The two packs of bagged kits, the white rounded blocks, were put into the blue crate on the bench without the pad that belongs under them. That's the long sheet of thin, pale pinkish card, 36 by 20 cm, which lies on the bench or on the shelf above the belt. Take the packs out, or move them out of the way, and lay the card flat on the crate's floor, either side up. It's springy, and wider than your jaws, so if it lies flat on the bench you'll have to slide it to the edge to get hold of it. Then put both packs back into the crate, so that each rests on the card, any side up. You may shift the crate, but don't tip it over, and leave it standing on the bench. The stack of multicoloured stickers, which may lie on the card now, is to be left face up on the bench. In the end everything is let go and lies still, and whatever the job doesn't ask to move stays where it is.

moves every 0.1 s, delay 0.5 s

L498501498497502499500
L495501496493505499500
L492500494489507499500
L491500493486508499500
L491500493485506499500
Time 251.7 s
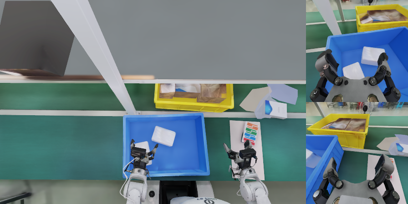C575 R611751265486524596599502514121e637727127 L491751265515529594599499485120e472724126

L492500494485504498500
L495500494485502498500
L495501495484500499500
L498503495484498499500
L500503495484496499500
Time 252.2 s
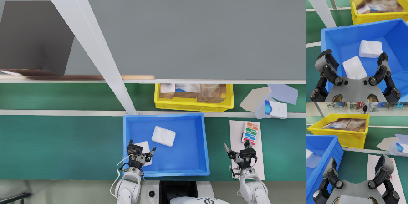C575 R611751265486524596599502514121e637727127 L489753261526546585596489476120e465723128

L502506494484495499500
L503507495485495500500
L503511494485494501500
L501514493485493502500e476496527
L501517491485493502500e471490527
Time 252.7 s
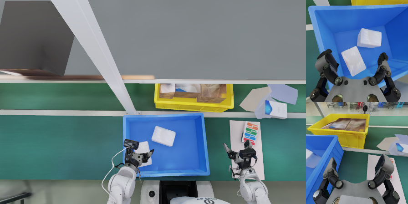C575 R611751265486524596599502514121e637727127 L487756256529569566596477481120e458726138

L498520489485494504500
L498520490487494504500
L499517492490495504500e481490522
L499514494492496503500e478486521
L497510496494498503500
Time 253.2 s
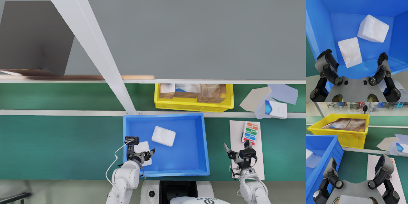C575 R611751265486524596599502514121e637727127 L487762252522586546597474501120e450728150

L499508498496498502500
L500508498497498502500e489491511
L500508497497499501500e487488511
L497507498498499502500
L498507498498499502500
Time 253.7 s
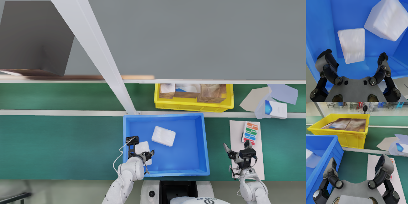C575 R611751265486524596599502514121e637727127 L486771247513595530597481515120e441723160

L499507498497499501500
L500505499e493493508
L500502500e492492506
L498500501
hold
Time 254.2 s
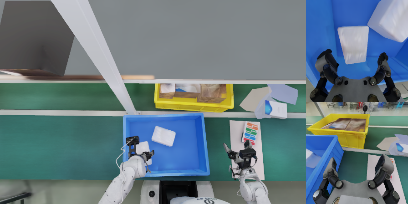C575 R611751265486524596599502514121e637727127 L486774246511596525597484519120e437721164

hold
hold
L500510500
L499518500500499500500
L500520498
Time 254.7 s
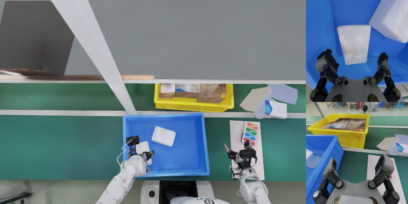C575 R611751265486524596599502514121e637727127 L486776245510597523597486520120e435719166

L500517498
L500513499
L500511499
L500509499500500501500
L500508498
L500508499
L500507499
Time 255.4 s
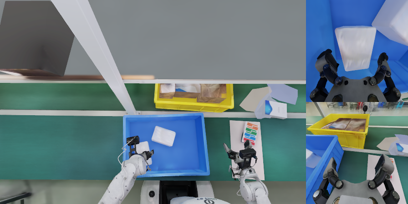C575 R611751265486524596599502514121e637727127 L485783246509597523597486521120e437721165

L500503499500500500460
L501500499500500500460
L501500499500500500463
L500500499500500500476
L500500499500500500478
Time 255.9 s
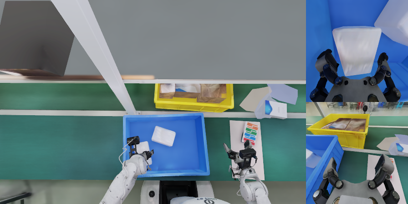C575 R611751265486524596599502514121e637727127 L485787246508597523597486521120e438722164

L499501499500500500478
L499501499500500500479
hold
hold
hold
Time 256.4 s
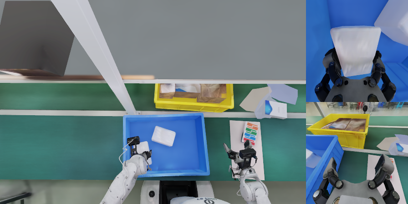C575 R611751265486524596599502514121e637727127 L485788246509597524597486521093e439722164

L500489500
L500477500
L499459502
L498449503502501498490
L496444503503503497490
L493444501503504497490e477467505
L490445499503504496490e477464500
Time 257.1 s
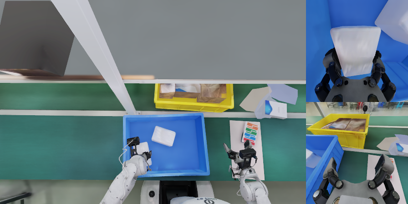C575 R611751265486524596599502514121e637727127 L485786245508597522597487522092e437721164

L485446501503503497490
L480452501503501497490
L475455503504499497490
L468471506503497499490e493480484
L464485508503496502490
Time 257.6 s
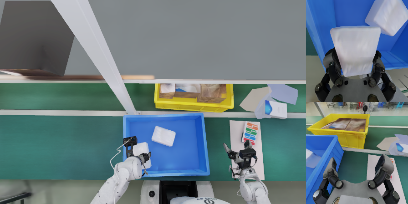C575 R611751265486524596599502514121e637727127 L484761243515596522596481518092e429711166

L468492507501495502490
L483495504500497501490e496487495
L485498504500499503490
L483501503499500505490
L483501504498500504490e493481502
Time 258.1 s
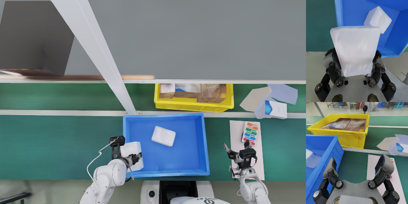C575 R611751265486524596599502514121e637727127 L472741244519594526595476517092e425701160

L487500503499500503490e493478502
L488500503499500503490
L491500502
L492499503500500502490
L493499502e496484501
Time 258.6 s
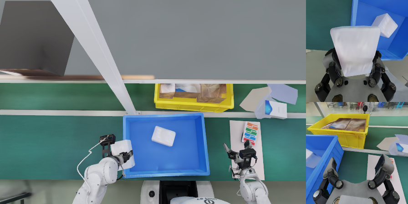C575 R611751265486524596599502514121e637727127 L462740246514596526596480521092e423696159

L493499502499500502490e496481502
L492501501499500503490
L496500501
hold
L500498501
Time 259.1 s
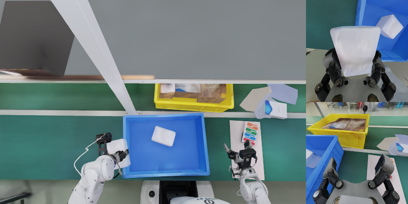C575 R611751265486524596599502514121e637727127 L458741247511596524596484522092e422690159

L500498501
L500498501
hold
hold
hold
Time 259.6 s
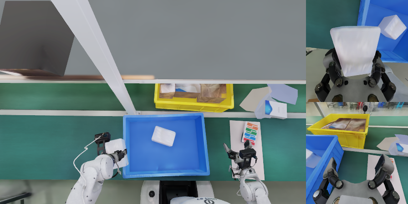C575 R611751265486524596599502514121e637727127 L455741247508597523597486522092e421686159

R493500501497497499500
R485500502494494499500
R476496504492489499500
R470496505490487498500
R468494506490487497500
R466494507490486497500
R465494507490486496500
R465495507490486496500
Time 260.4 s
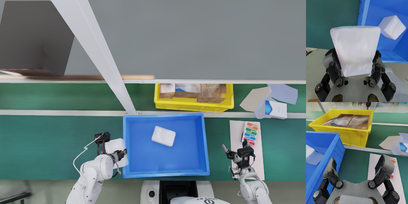C575 R608752265483529594598502517121e638728129 L455740247508597524597486522092e421686159

R464496507491486496500
R464498507491486495500
R463499507491486494500
R463500507492487494500
R475499506496492496500
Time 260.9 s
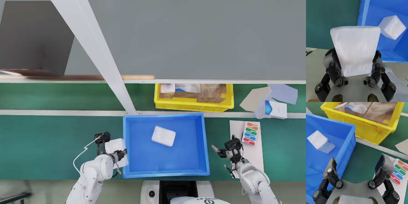C575 R590753266463552577591503542121e645735148 L455740247508597524597486522092e421686159

R474501505496492496500
R469506503494490494500e496497545
R471503504496491495500e500494543
R473505504497491494500
R468509503496490493500
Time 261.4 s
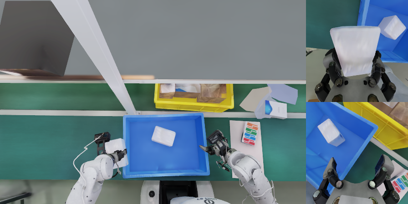C575 R573754267454568557579504561121e643742174 L455740247508597524597486522092e421686159

R465509503497490494500e487492539
R466510504497490495500e491489538
R468511504498490494500
R466511504498490495500
R478507502498494497500e493489523
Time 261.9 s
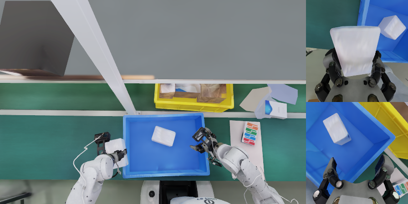C575 R559757268453577543569502572121e639741192 L455740247508597524597486522092e421686159

R479508502498494497500e496487524
R474511505499492496500
R466513503499490497500
R479508502499494498500e490489518
R481508502499495498500e493487519
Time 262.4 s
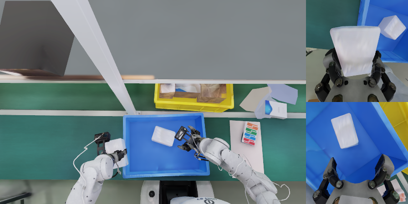C575 R542762268454583531556500583121e629738207 L455740247508597524597486522092e421686159

R480509505500494497500
R478509502499494498500
R482508502499495499500
R486506502500497499500e494489513
R489506501500498499500e497488513
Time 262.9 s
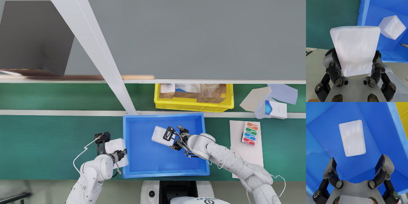C575 R530767268454586523546501589121e624734216 L455740247508597524597486522092e421686159

R494506502500497499500
R495506501
R494504501500499499500
R493504501500498499500
R494504501e498492508
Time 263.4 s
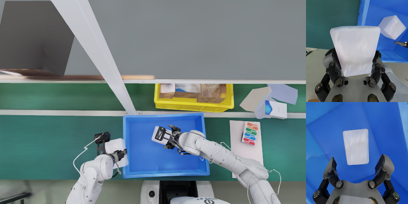C575 R520771269455587518538500593121e617729223 L455740247508597524597486522092e421686159

R495505501e500491508
R499503502
hold
hold
hold
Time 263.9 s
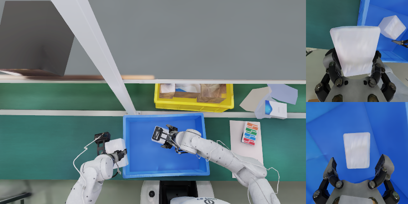C575 R517774270455588516535500594121e615728225 L455740247508597524597486522092e421686159

R500509500500498500495
R501517500500498500495
R502520499
R502517499499499499500
R502514499
R501510499
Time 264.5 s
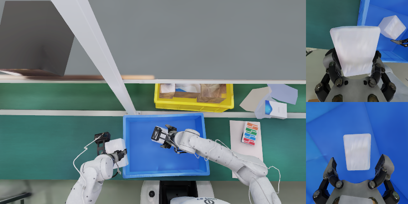C575 R516775270455588516534500594120e615726227 L455740247508597524597486522092e421686159

R500509498500499500500
R500509499
R501509499
R501507499
R500503499500499500460
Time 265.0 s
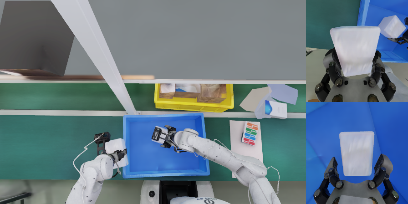C575 R517783270455588515532500595116e615727226 L455740247508597524597486522092e421686159

R500500499500499500460
R500500499500499500467
R501500500500500500474
R501500500500500500475
R501500500500500499475
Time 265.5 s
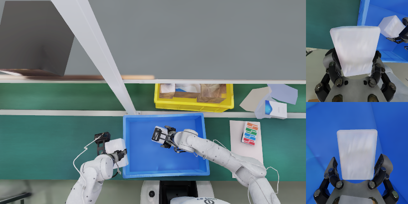C575 R517786270455588515531500595110e614728225 L455740247508597524597486522092e421686159

R503487499
R506473499500501500490
R514456502501503502490
R522447503501505502490
R528445503500506501490
R529446502501506501490
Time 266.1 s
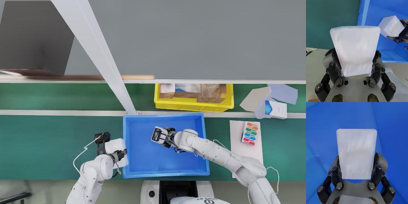C575 R517786270455588514531500595096e614728225 L455740247508597524597486522092e421686159

R533448503501507502490e534476508
R536450502501508502490e537472508
R542454504503509500490
R543457501502510500490
R539468500501510500490
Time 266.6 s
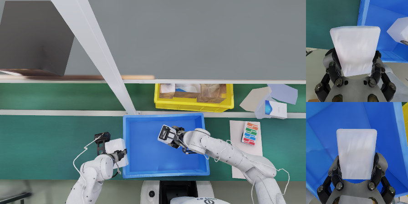C575 R527767269457589515537502593095e623724227 L455740247508597524597486522092e421686159

R534476501502509500490e533475494
R532481500502508500490e534473493
R524486503502505500490
R524490501501506500490
R530490500501508500490e526482486
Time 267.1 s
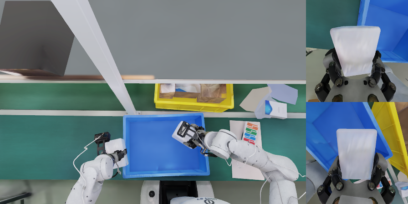C575 R548743270460589523553502585095e641713228 L455740247508597524597486522092e421686159

R536490500502509500490e531478482
R526492501502507499490
R525497500501507499490
R530500499501509500490
R537501500502511500490e526482473
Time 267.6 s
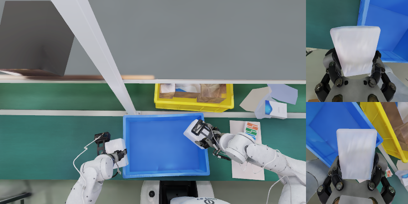C575 R563737269463588529564502577095e654705224 L455740247508597524597486522092e421686159

R525500499501507500490e519481481
R525505500501506499490
R528511500502508500490
R533516498501510499490
R522510498500507499490
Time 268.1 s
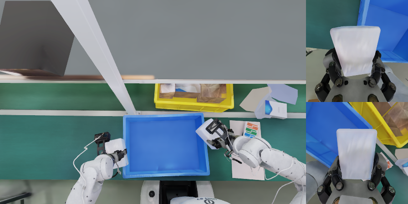C575 R579735270469588535575500566095e666699215 L455740247508597524597486522092e421686159

R516516500500505500490
R515525501501505501490
R519533498499506500490
R513523498499504499490
R508524500500503499490
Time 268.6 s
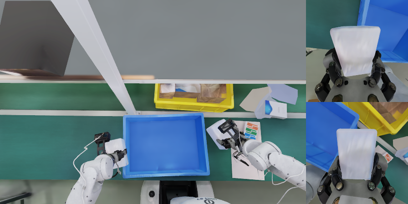C575 R593740270475588541584498555095e675694203 L455740247508597524597486522092e421686159

R504530502
R505537499499502500490
R503526499
R500525500
R497530502500500501490
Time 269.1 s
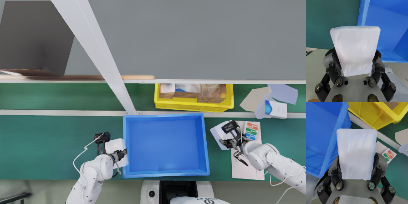C575 R600752270478588543588498548095e677695197 L455740247508597524597486522092e421686159

R497536500
R498526500
R498521500
R498519501
R498519500
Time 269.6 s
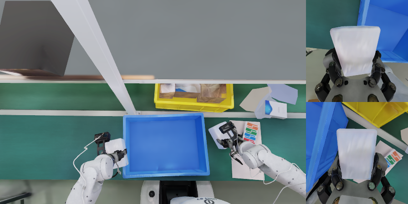C575 R602767270479588543589498546095e676698196 L455740247508597524597486522092e421686159

R498515501
R498511501
R499508501500500501490
R499507501
R499507501
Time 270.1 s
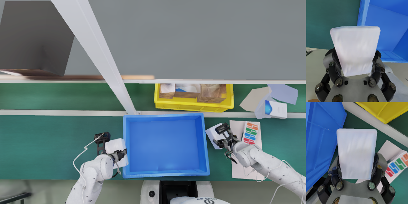C575 R601779270479588543589499546095e674703197 L455740247508597524597486522092e421686159

R498507501
R498506501
R499503501500500500526
R499500501500500500526
R499499501500500500520
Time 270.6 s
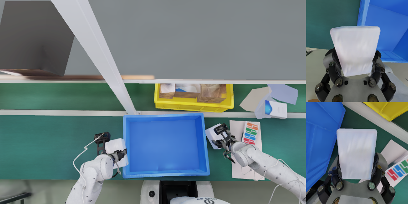C575 R601785270478588542589500546095e673705198 L455740247508597524597486522092e421686159

R499499501
R499499502
R500499502
hold
hold
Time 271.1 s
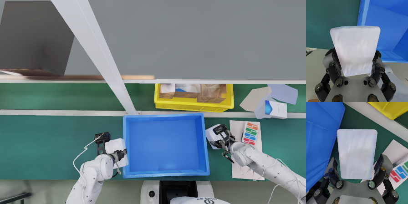C575 R600787270478588542589500546116e673706198 L455740247508597524597486522092e421686159

hold
R502487500
R503475500500501500500
R515472503500507501500
R527476502499512501500
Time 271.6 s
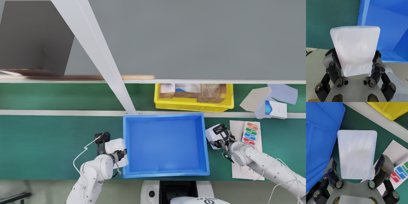C575 R600787270478588542589500546120e673705198 L455740247508597524597486522092e421686159

R536484502499514501500
R536490503499514501500
R530495502499512501500
R530500502499512501500
R534504501499514501500
R531505501499512500500
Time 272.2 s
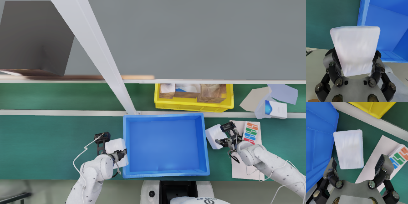C575 R608777271483589543594502535120e676700195 L455740247508597524597486522092e421686159

R530509501499512499500
R532512501499514500500
R530512500499512500500
R530513500499512499500
R532515500499513498500
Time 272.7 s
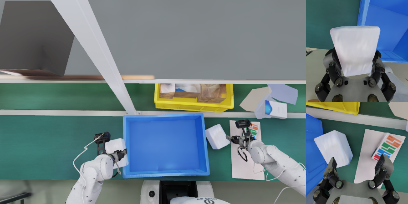C575 R624775273491589544599504512120e679695189 L455740247508597524597486522092e421686159

R530515500499512498500e499507496
R526514500499511499500e498508497
R522514499499510500500
R519512498499508499500
R515509499499507499500
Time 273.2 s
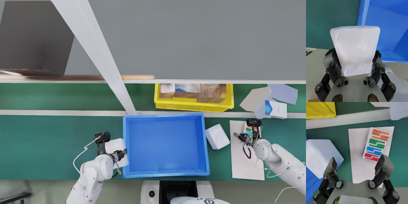C575 R640781274502590544599503489120e680694187 L455740247508597524597486522092e421686159

R511506500499505500500
R508506500500503500500
R507506500500503499500
R505507499
R505507499500502500500
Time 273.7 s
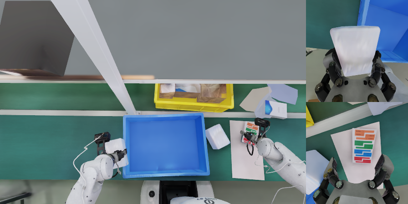C575 R652787275511590542596501471120e680697186 L455740247508597524597486522092e421686159

R505507499500502500500
R504506499499502500500
R503504500
R502503500
hold
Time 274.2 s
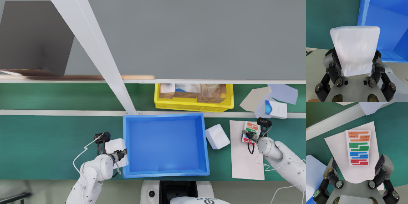C575 R656789275515590541594500466120e679698186 L455740247508597524597486522092e421686159

hold
hold
hold
R499509500
R499515501500499500500
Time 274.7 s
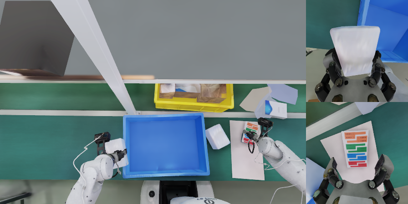C575 R658791275516590540593500464120e679699187 L455740247508597524597486522092e421686159

R499517500
R501513501500498500500
R501511501
R501509500
R500508500
R500508500500499500500
R501508500
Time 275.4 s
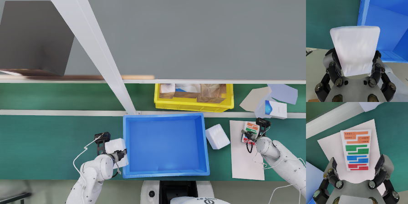C575 R657796276515590540594500465120e678702188 L455740247508597524597486522092e421686159

R500504499500499500460
R500500500500499500460
R501499500500500499460
R500499500500500499472
R500499500500500500472
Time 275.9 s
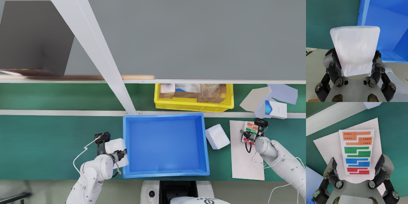C575 R658800277514590541594501466120e677704189 L455740247508597524597486522092e421686159

R500499500500500500472
hold
R507488499500499500490
R513477497500498500490
R525478498501496499490
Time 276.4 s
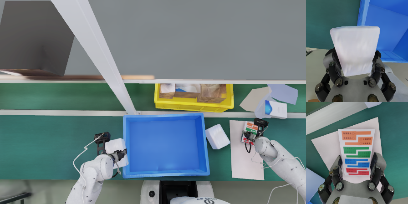C575 R658801277514590541594500467089e677703188 L455740247508597524597486522092e421686159

R532486497501494499490
R534491495500495499490
R536498493500495499490
R536504493500494499490
R540507491500495499490
R527505494
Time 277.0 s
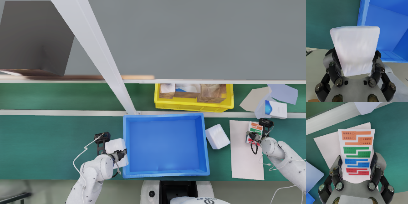C575 R662795275512590541596501471089e679698186 L455740247508597524597486522092e421686159

R526505494500497499490
R523507495500495500490
R527507494499497499490
R521505495500497499490
R516504496
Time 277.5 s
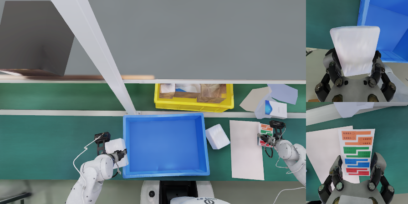C575 R680795273507590542598501482089e681692182 L455740247508597524597486522091e421686159

R510503498
R508504499500499500490
R506505499
R508505498
R507504499500499500490
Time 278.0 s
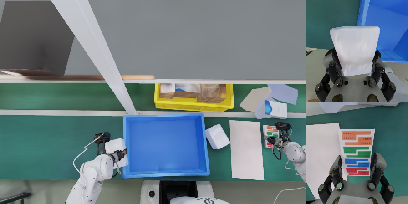C575 R690797271504590543599500490089e681692182 L455740247508597524597486522091e421686159

R506505499
R507504499500499500490
R504502499
R502500500500500500532
R501499500500500500532
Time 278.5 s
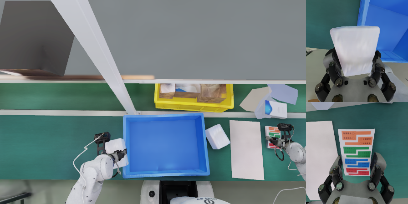C575 R694799270504590543600500491089e681693182 L455740247508597524597486522091e421686159

R501500500500500500526
R501500500500500500507
hold
hold
hold
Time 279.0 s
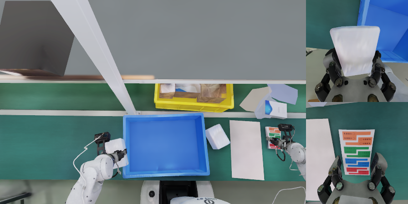C575 R696800269503591542600500493094e681694183 L455740247508597524597486522091e421686159

R498490496500502500500
R496480492500505501500
R491479482500510502500
R486483473500514503500
R488492478499509502500
R488495476499509503500
R485492472500514504500
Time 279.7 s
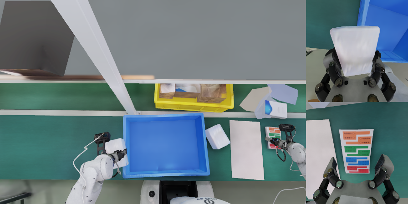C575 R695798269503590542599501490120e681692181 L455740247508597524597486522091e421686159

R489495475499510503500
R487497475499510503500
R485496470500515504500
R487498475499510504500
R487500475499510504500
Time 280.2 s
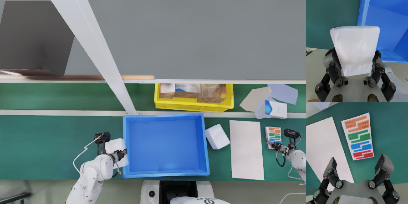C575 R690790258508590542595506468120e683680175 L455740247508597524597486522091e421686159

R485499471500515505500
R486500475500511504500
R487501476500510504500
R483503472501514506500
R486503476500510505500
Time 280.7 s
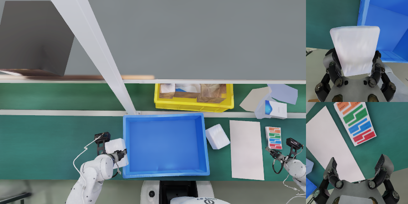C575 R684788246511591540585512449120e683670170 L455740247508597524597486522091e421686159

R485505476500510505500e498491501
R483506473501514507500
R485507474499510506500
R485509476501510505500
R481511475503514507500
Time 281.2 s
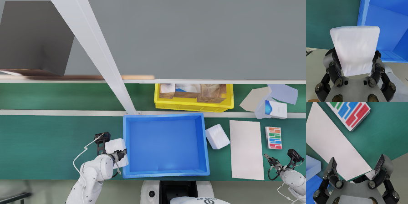C575 R677789234511592538570520431120e682665167 L455740247508597524597486522091e421686159

R484510478500510506500
R483512482501510506500
R478515482504514509500
R473522479504515511500
R475523483505515510500
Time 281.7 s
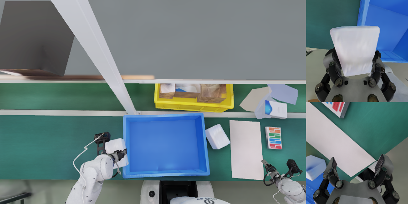C575 R672791225510591540554529421120e681662167 L455740247508597524597486522091e421686159

R476524489505514509500
R480522493505512507500
R484518496504509505500
R488515497503506504500
R491512500503505503500
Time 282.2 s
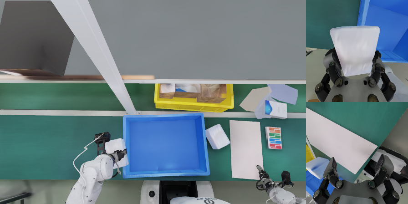C575 R660799215505589545525542413120e683669168 L455740247508597524597486522091e421686159

R493510500502504503500
R494508499501503502500
R495507499501503502500
R495507499501503502500
R496507499501503501500
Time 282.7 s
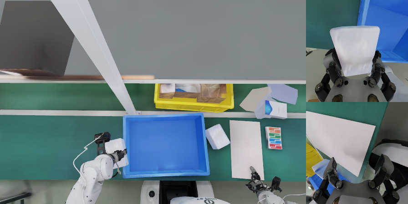C575 R652807214504585552504552415120e683681172 L455740247508597524597486522091e421686159

R496507500501503501500
R497505499
R499503498
R501501497
R501501497
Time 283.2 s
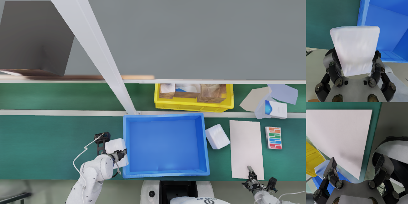C575 R649810216504583555497555417120e683687174 L455740247508597524597486522091e421686159

R501501497
R501501497
hold
hold
hold
hold
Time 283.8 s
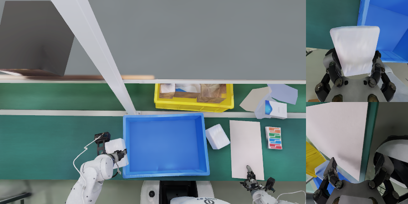C575 R647812216504583556495556417120e682689175 L455740247508597524597486522091e421686159

R500502500500501501500
R500504500
R498504500
R498504500
R498505500
R499505500
R499505500
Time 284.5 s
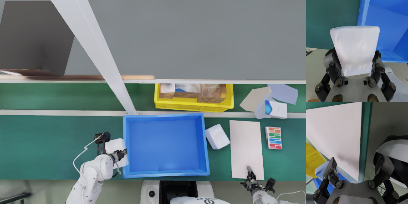C575 R648813215504583556494556417120e682690175 L455740247508597524597486522091e421686159

R499505500
R500500500
R500500500
hold
hold
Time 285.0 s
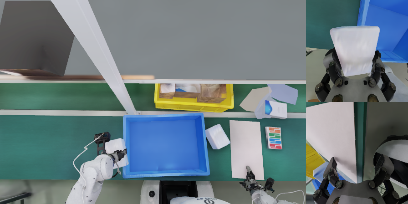C575 R648815215504583556494556417120e682691175 L455740247508597524597486522091e421686159

R499503499
R499505498
R498504488
R498503478
R497503469
R496503467
R496503477
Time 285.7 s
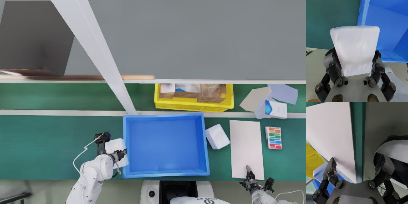C575 R648815215504583556494556417122e682692175 L455740247508597524597486522091e421686159

R496503479
R496503477
R497503476
R498503483
R499503485
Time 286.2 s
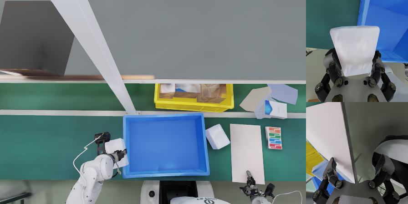C575 R648815207504582557494558418122e682693174 L455740247508597524597486522091e421686159

R499503484
R499503484
R499503485
R499503485
R498503485
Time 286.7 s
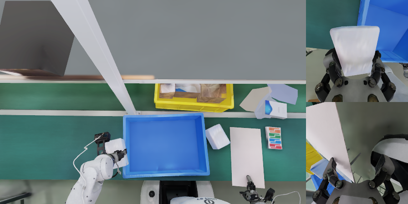C575 R647815201504582557494557418122e682694174 L455740247508597524597486522091e421686159

R499503486
R499503489
R499503491
R499503492
R499503492
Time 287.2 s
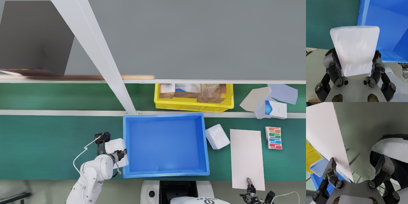C575 R647815197504582557494558418122e681694174 L455740247508597524597486522091e421686159

R499503492
R499503492
R499503492
R499503492
R500495497504500499500
R501486503510501499500
R500482506514500499500
R500483504516500499500
R499485500516500499485
R498485500516499498485
R501491498517500498465
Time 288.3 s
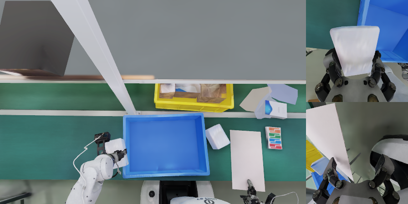C575 R647815196505580559494560420121e681695173 L455740247508597524597486522091e421686159

R504495497519501497473e473510416
R509496496522502496460e450512391
R518496493523503494472e419516375
R528495487515505492460e429506401
R536495480507506490467e448496433
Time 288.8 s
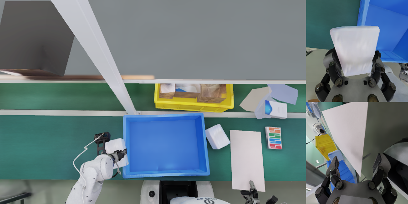C575 R645805200504558581495581442102e678700164 L455740247508597524597486522091e421686159

R528493482500505493460e474488467
R509488495500502498469
R501484501501500500483
R499484500500499500495
R499490499e494490491
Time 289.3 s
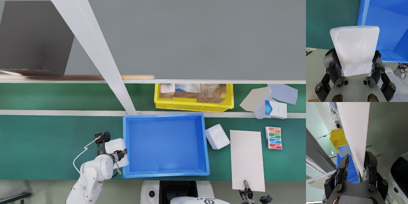C575 R640804205501534594493594466046e663707133 L455740247508597524597486522091e421686159

R499497499e492496491
hold
hold
hold
hold
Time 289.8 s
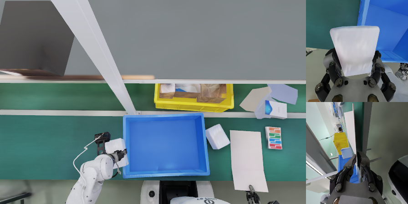C575 R647798200507533594497594467003e658701124 L455740247508597524597486522091e421686159

R500489501
R500477501
R500462505503500499499
R499453509506500498499e487472483
R499449515509500496499e478477478
R501448518511502495499
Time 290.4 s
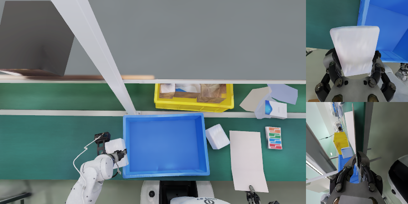C575 R647796200507534594497594466002e656699121 L455740247508597524597486522091e421686159

R498449521512500496499
R495450522513498496499
R493456521512497496499e477496487
R490462519510496497499e475500486
R496478511506498499499
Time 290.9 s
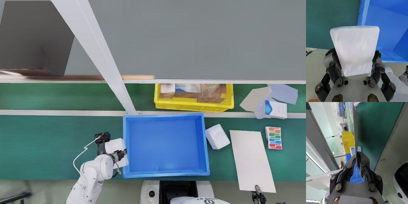C575 R647776205508525596501597475002e652688115 L455740247508597524597486522091e421686159

R499491505
R499498501
R499498501
R499498501
R499498501
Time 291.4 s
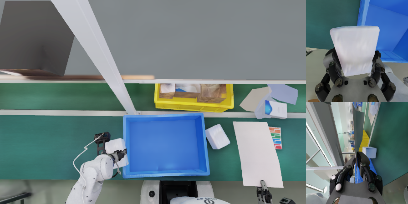C575 R643756214505507600507600493002e645684110 L455740247508597524597486522091e421686159

R499498501
hold
hold
hold
hold
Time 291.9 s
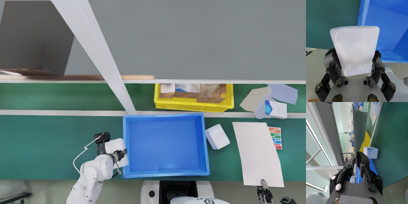C575 R643755214505506600507600494002e645684110 L455740247508597524597486522091e421686159

R490487508504495499499
R481473516507490498499
R473471520508486499499e502501501
R469474520507483500499e503504502
R471480518505483501499
R470486516503483501499
R480493510501489501499e502508502
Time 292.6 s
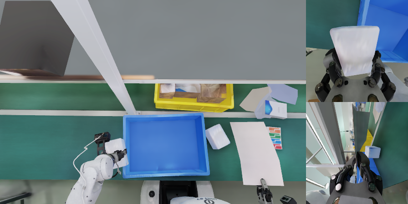C575 R640751217500502600508600498002e646684110 L455740247508597524597486522091e421686159

R479495509501489501499e499512501
R475493512502486501499
R467493514502482501499
R466495514501481501499e515518515
R465496513500481501499e511522514
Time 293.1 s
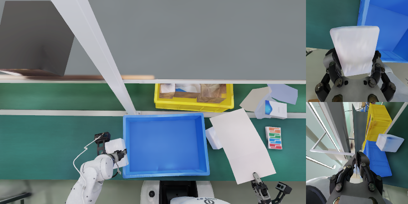C575 R624740225470493595505599509002e652685114 L455740247508597524597486522091e421686159

R468495514501482501499
R466497513500482501499
R466500512499482500499e521520531
R479500507500489500499e509515517
R480499509500490500499
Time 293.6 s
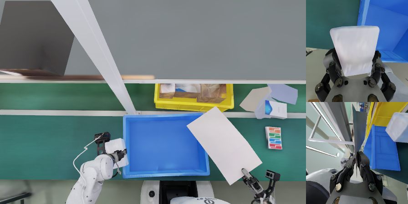C575 R609739230444491582500599511002e658692121 L455740247508597524597486522091e421686159

R472503511498485499499
R479500508500488499499
R479501509500489499499
R471504511498486498499
R477501510499489498499
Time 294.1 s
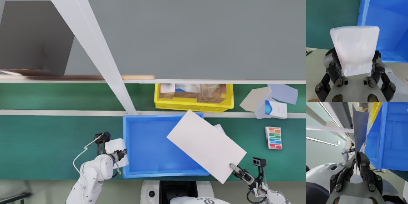C575 R594737234424491564497599510002e667700133 L455740247508597524597486522091e421686159

R478501511499490498499
R471504513498487496499
R476501513500489497499
R476500514500491496499
R471504516498490493499
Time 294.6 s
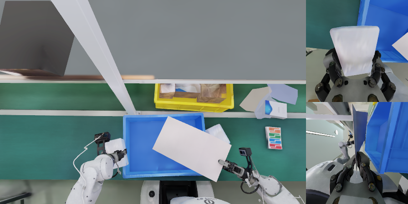C575 R580739238411495544497600506002e673707150 L455740247508597524597486522091e421686159

R474500515499491495499
R474500517499491494499
R471505518498491490499
R475501516499493492499
R475502516499494491499
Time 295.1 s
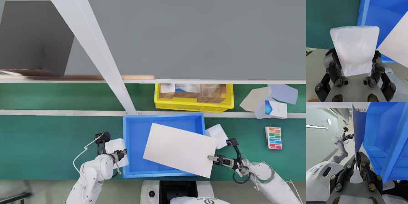C575 R567742243403504526505600502002e670717164 L455740247508597524597486522091e421686159

R472507518498493488499
R478502514499494492499
R480503515499495491499
R477510517498495486499
R480511514500496489499
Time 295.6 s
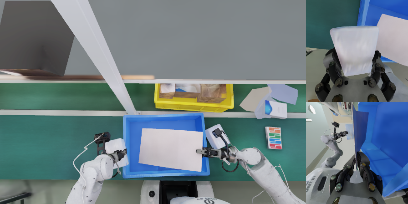C575 R555743249402518511518598500002e663728178 L455740247508597524597486522091e421686159

R487515509500498493499
R495525503499499489499
R497528501499499484499
R498529500500500483499
R498530500500500482499e489499514
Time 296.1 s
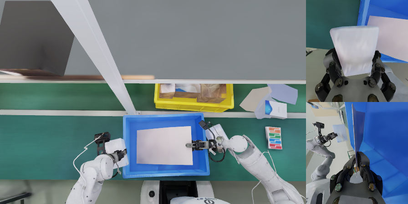C575 R544748256408539500539592499002e653732197 L455740247508597524597486522091e421686159

R498532500500500481499
R497530500500499483499
R498518499500499490499
R498515499500500491499
R500519500500500489499
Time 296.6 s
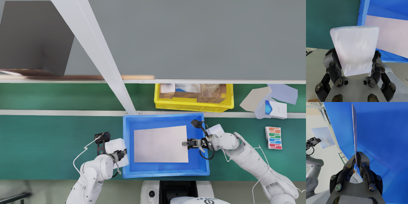C575 R541762258422562499562578501002e648731206 L455740247508597524597486522091e421686159

R498518500499499490499
R499514500499500493540
R499512500500500496540
R500511500500500497538
R500507501500500498519
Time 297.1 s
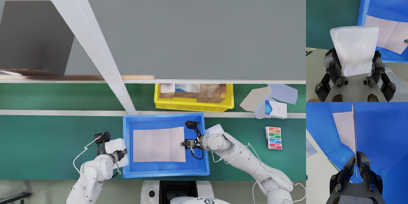C575 R540775258439579500579561502002e642730212 L455740247508597524597486522091e421686159

R500506501500500499540
R501507501500501499540
R502509500500501498540
R501509499500500498539
R500506499500500499527
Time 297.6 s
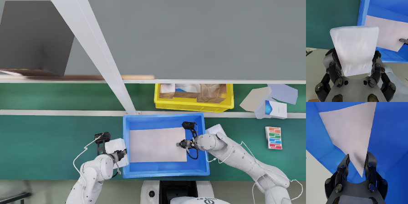C575 R540781258447585499585553502043e639729215 L455740247508597524597486522091e421686159

R500503500500500500513
hold
hold
hold
hold
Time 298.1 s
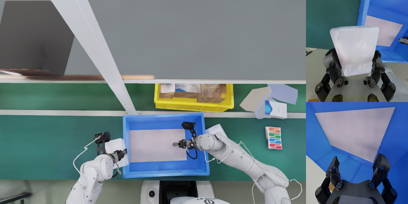C575 R541784258449586500586551502112e639730215 L455740247508597524597486522091e421686159

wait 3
R500487502501498498500
R500474504503497497500
R501456509506494497500
R505448509507492495500
R514444513509492494500
R521445513511491494500
R536457512512492494500
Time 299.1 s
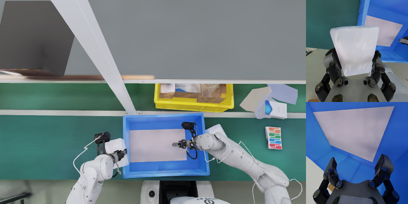C575 R541782258450587499587550503120e639728217 L455740247508597524597486522091e421686159

R545466510512492495500
R545483507510495496500
R539494505508497497500
R537500503507497497500
R524500502504498499500
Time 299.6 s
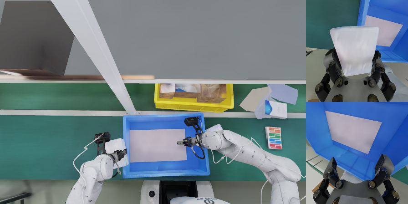C575 R548757262458590505589541521120e644714226 L455740247508597524597486522091e421686159

R523504501504499499500
R529508501505498498500e521491479
R536511501506498498500e524489474
R524507500504499498500
R523511498503500498500
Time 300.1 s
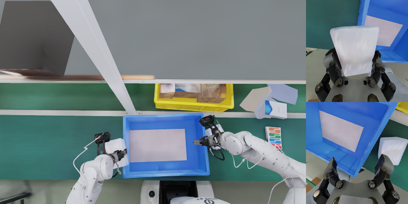C575 R566751266462591515588532534120e659705220 L455740247508597524597486522091e421686159

R527514500505499497500
R535518500506499496500
R521511499504499498500
R519516499504500496500
R520520501507499494500
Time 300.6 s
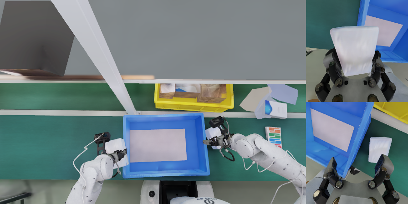C575 R580755267463590522588526540120e668702210 L455740247508597524597486522091e421686159

R521523499506499494500
R516518499504499495500
R510516499503500496500
R505514500503500496500
R504513499502500497500
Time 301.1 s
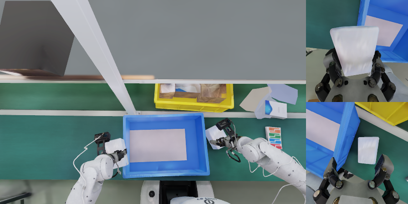C575 R592761269467589530588518543120e674700202 L455740247508597524597486522091e421686159

R502511500502500498500
R502509500502500498500
R501508500501500498500
R502507500501500498500
R502507500502500498500
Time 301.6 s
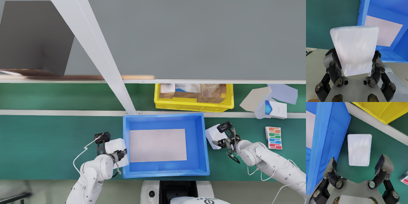C575 R599771270475589538589506545120e675700198 L455740247508597524597486522091e421686159

R502507500e498507498
R500504500e498506499
hold
hold
hold
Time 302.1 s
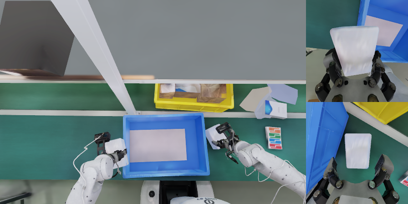C575 R600775270478588542589501545120e675701198 L455740247508597524597486522091e421686159

hold
R500510500500501499500
R500518500
R499520498
R500516498
R499513498500501500500
R499511499
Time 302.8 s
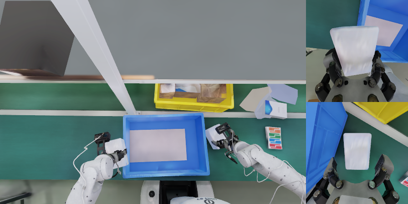C575 R600777270479588543589500545120e674703197 L455740247508597524597486522091e421686159

R500509499
R500508500
R500508499
R499507499
R500503499500501500460
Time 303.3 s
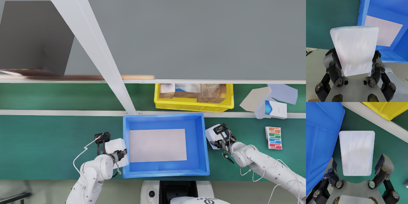C575 R600785270480588543590499543120e673706198 L455740247508597524597486522091e421686159

R499499500500501500460
R499499499500500500463
R500500499500500500472
R500500499500500500473
R500500499500500500474
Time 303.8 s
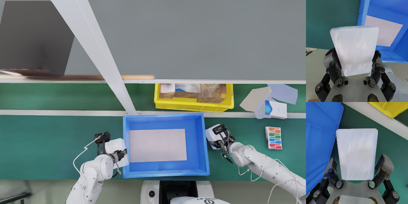C575 R600788270480588543590499543114e672707198 L455740247508597524597486522091e421686159

R500487499500500500474
R500474499
R499454503502499500490
R500443504503498499490
R499438504505497499490
R499439503505497498490
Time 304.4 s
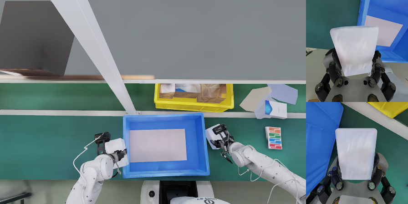C575 R600787269481588542591499542097e672707198 L455740247508597524597486522091e421686159

R496439501505495498490
R491439501505493498490
R480443500505490498490e496497514
R470447500505487498490e490501524
R464463499503487499490
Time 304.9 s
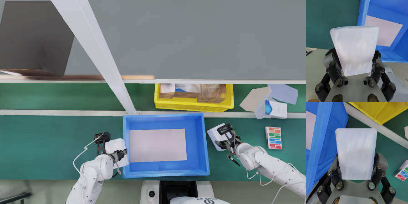C575 R600765268481588543589497545097e676699197 L455740247508597524597486522091e421686159

R464476500503488500490
R464484500502488500490
R478490501501492500490
R477495501501492500490e491490519
R470498500500490499490e487488524
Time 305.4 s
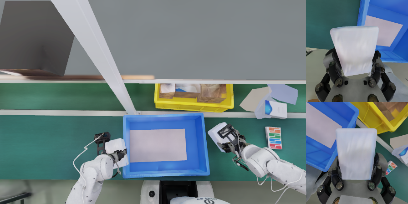C575 R594741266479587544582491557097e675695202 L455740247508597524597486522091e421686159

R463497500501488499490
R476497501501492500490
R477502500500492500490
R470506500500490500490e485493519
R463508498500488500490e481491522
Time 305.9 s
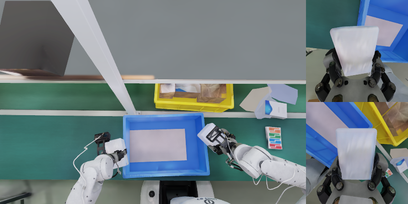C575 R577735264471587540568490572097e668695214 L455740247508597524597486522091e421686159

R479504500501493500490
R480508500500492500490
R474514500499489500490
R468518498499488501490e480501516
R480510499499493501490e488495510
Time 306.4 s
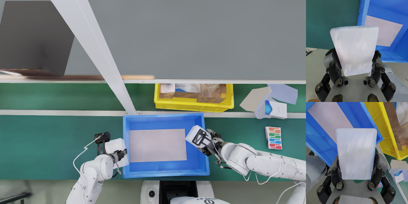C575 R562736263464587533554490584097e659694224 L455740247508597524597486522091e421686159

R485513499499493500490
R480520501500490500490
R476528498498489500490
R485518498498493500490
R489519499499494500490
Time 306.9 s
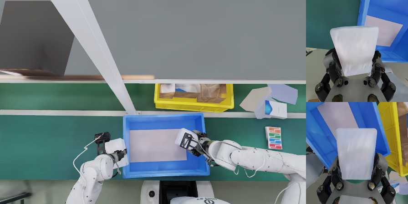C575 R549743261459588525539492592097e651695231 L455740247508597524597486522091e421686159

R486526499499491501490
R484533496498490501490
R490521499498495500490
R492521499498495500490
R490528499499492501490
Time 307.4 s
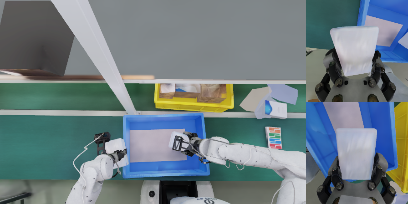C575 R541752260456588517525494597097e645697234 L455740247508597524597486522091e421686159

R491534497498492500490
R494523498498495500490e491514498
R495517500499497500490e493513497
R495516500500498501490
R495516499500498501490
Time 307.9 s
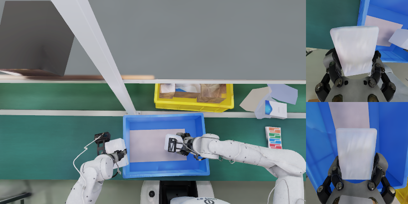C575 R535766259453588508510496599097e640702235 L455740247508597524597486522091e421686159

R497514499
R497510500499498500490
R497508500
R497506500
R498506500500499501490
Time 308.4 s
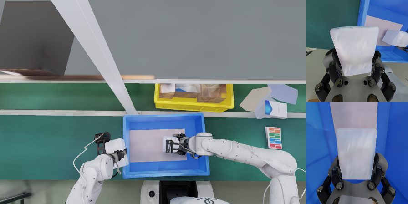C575 R533778258453588503502498600097e636708234 L455740247508597524597486522091e421686159

R498506500
R498506500500499500490
R497502500500499500524
R498499501500499501524
R499498501500500501519
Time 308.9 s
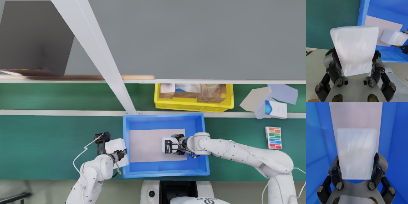C575 R532783258453588501500499600097e634710234 L455740247508597524597486522091e421686159

R500499502
hold
hold
hold
R500489501
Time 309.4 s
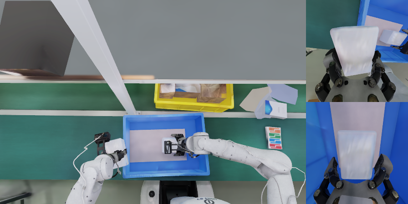C575 R531785257453588499498499600116e633710234 L455740247508597524597486522091e421686159

R501478500
R505464501
R510457501
R514452502
R516452501
R516456501e517489496
R515460501e514491496
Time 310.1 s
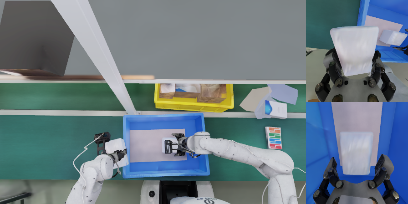C575 R532779257453588499498500600120e635708234 L455740247508597524597486522091e421686159

R510471500
R507479501
R507481500
R508479500
R506486500
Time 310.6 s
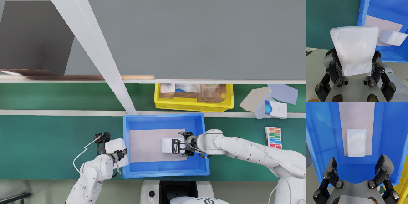C575 R539757257453588500499500600120e643700234 L455740247508597524597486522091e421686159

R502495500
hold
hold
hold
L512500502500503500490
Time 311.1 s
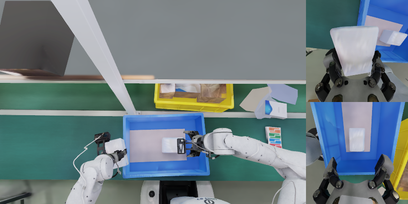C575 R543746258453588500499500600120e647696233 L455740247508597524597486522091e421686159

L523499504500505500490
L532500505501507500490
L535501506501509501490
L532502504501509501490
L529509506501509501490
L529516506500509500490
L524517504499508501490
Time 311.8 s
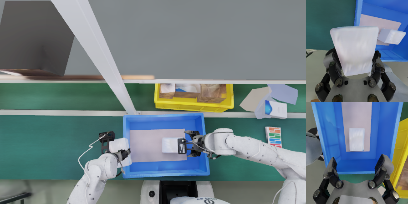C575 R544745258453588500499499600120e647695233 L461740248510597524597486518091e420682164

L517523504498508501490
L515531504498508501490
L513533503498507501490
L512534501498507501490
L511535502499506501490
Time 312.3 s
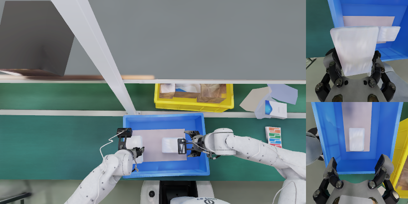C575 R544745258453588500499499600120e647695233 L478744252514596524599485502091e419671178

L510534503499506501490
L510535502499506500490
L509535503499506500490e513510527
L508533502498505500490
L505520501499503500490
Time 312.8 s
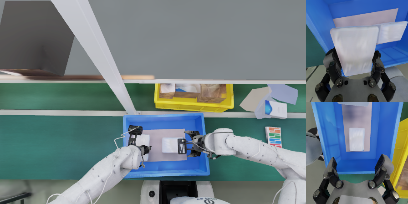C575 R544745258453588500498499600120e647695233 L486759255516597521598486489090e423662196

L503517500
L503517502500502500490
L503517500
L502513501e510499513
L502511501e510496512
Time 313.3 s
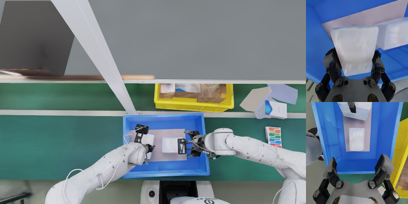C575 R544745258453588500498499600120e647695233 L490775257517597518597486480090e429664210

L499509501
L500508501500501500490
L501508499
L501508500
L501506500e509495509
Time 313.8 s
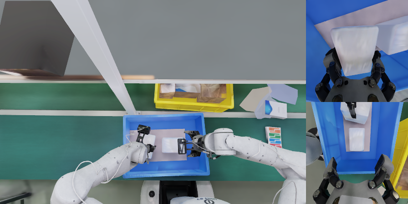C575 R544745258453588500498499600120e647695233 L492782257518597517597486478090e432666215

L501503500500501500531e509492509
L498501499500501501531
L498500500500500500523
L499500500500500500505
hold
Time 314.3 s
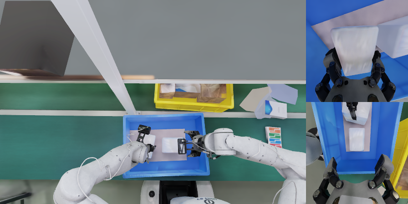C575 R544745258453588500498499600120e647695233 L492786258518597517596486478090e434666218

hold
L499490500
L500480500
L500468501
L500460501
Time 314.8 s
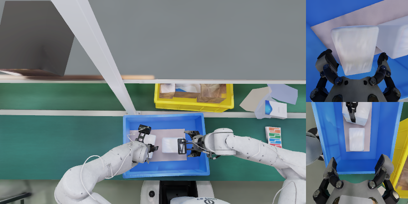C575 R544745258453588500498499600120e647695233 L492786258518597517596486477120e436664220

L501456502
L501455502
L501462502
L501469502
L501484501
L501495501
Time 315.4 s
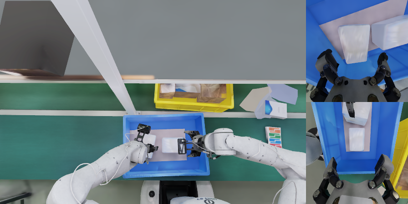C575 R544745258453588500498499600120e647695233 L492773257518597516596486477120e433658214

hold
hold
hold
hold
hold
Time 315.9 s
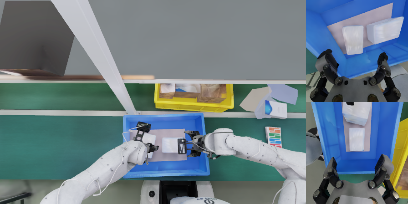C575 R544745258453588500498499600120e647695233 L492758258518597517596486477120e429652206

hold
hold
hold
hold
hold
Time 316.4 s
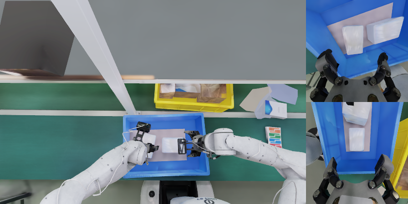C575 R544745258453588500498499600120e647695233 L492758258518597517596486477120e429652206

hold
hold
hold
hold
hold
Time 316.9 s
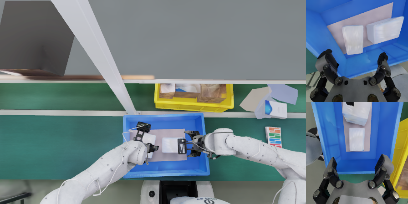C575 R544745258453588500498499600120e647695233 L492758258518597517596486477120e429652206

done
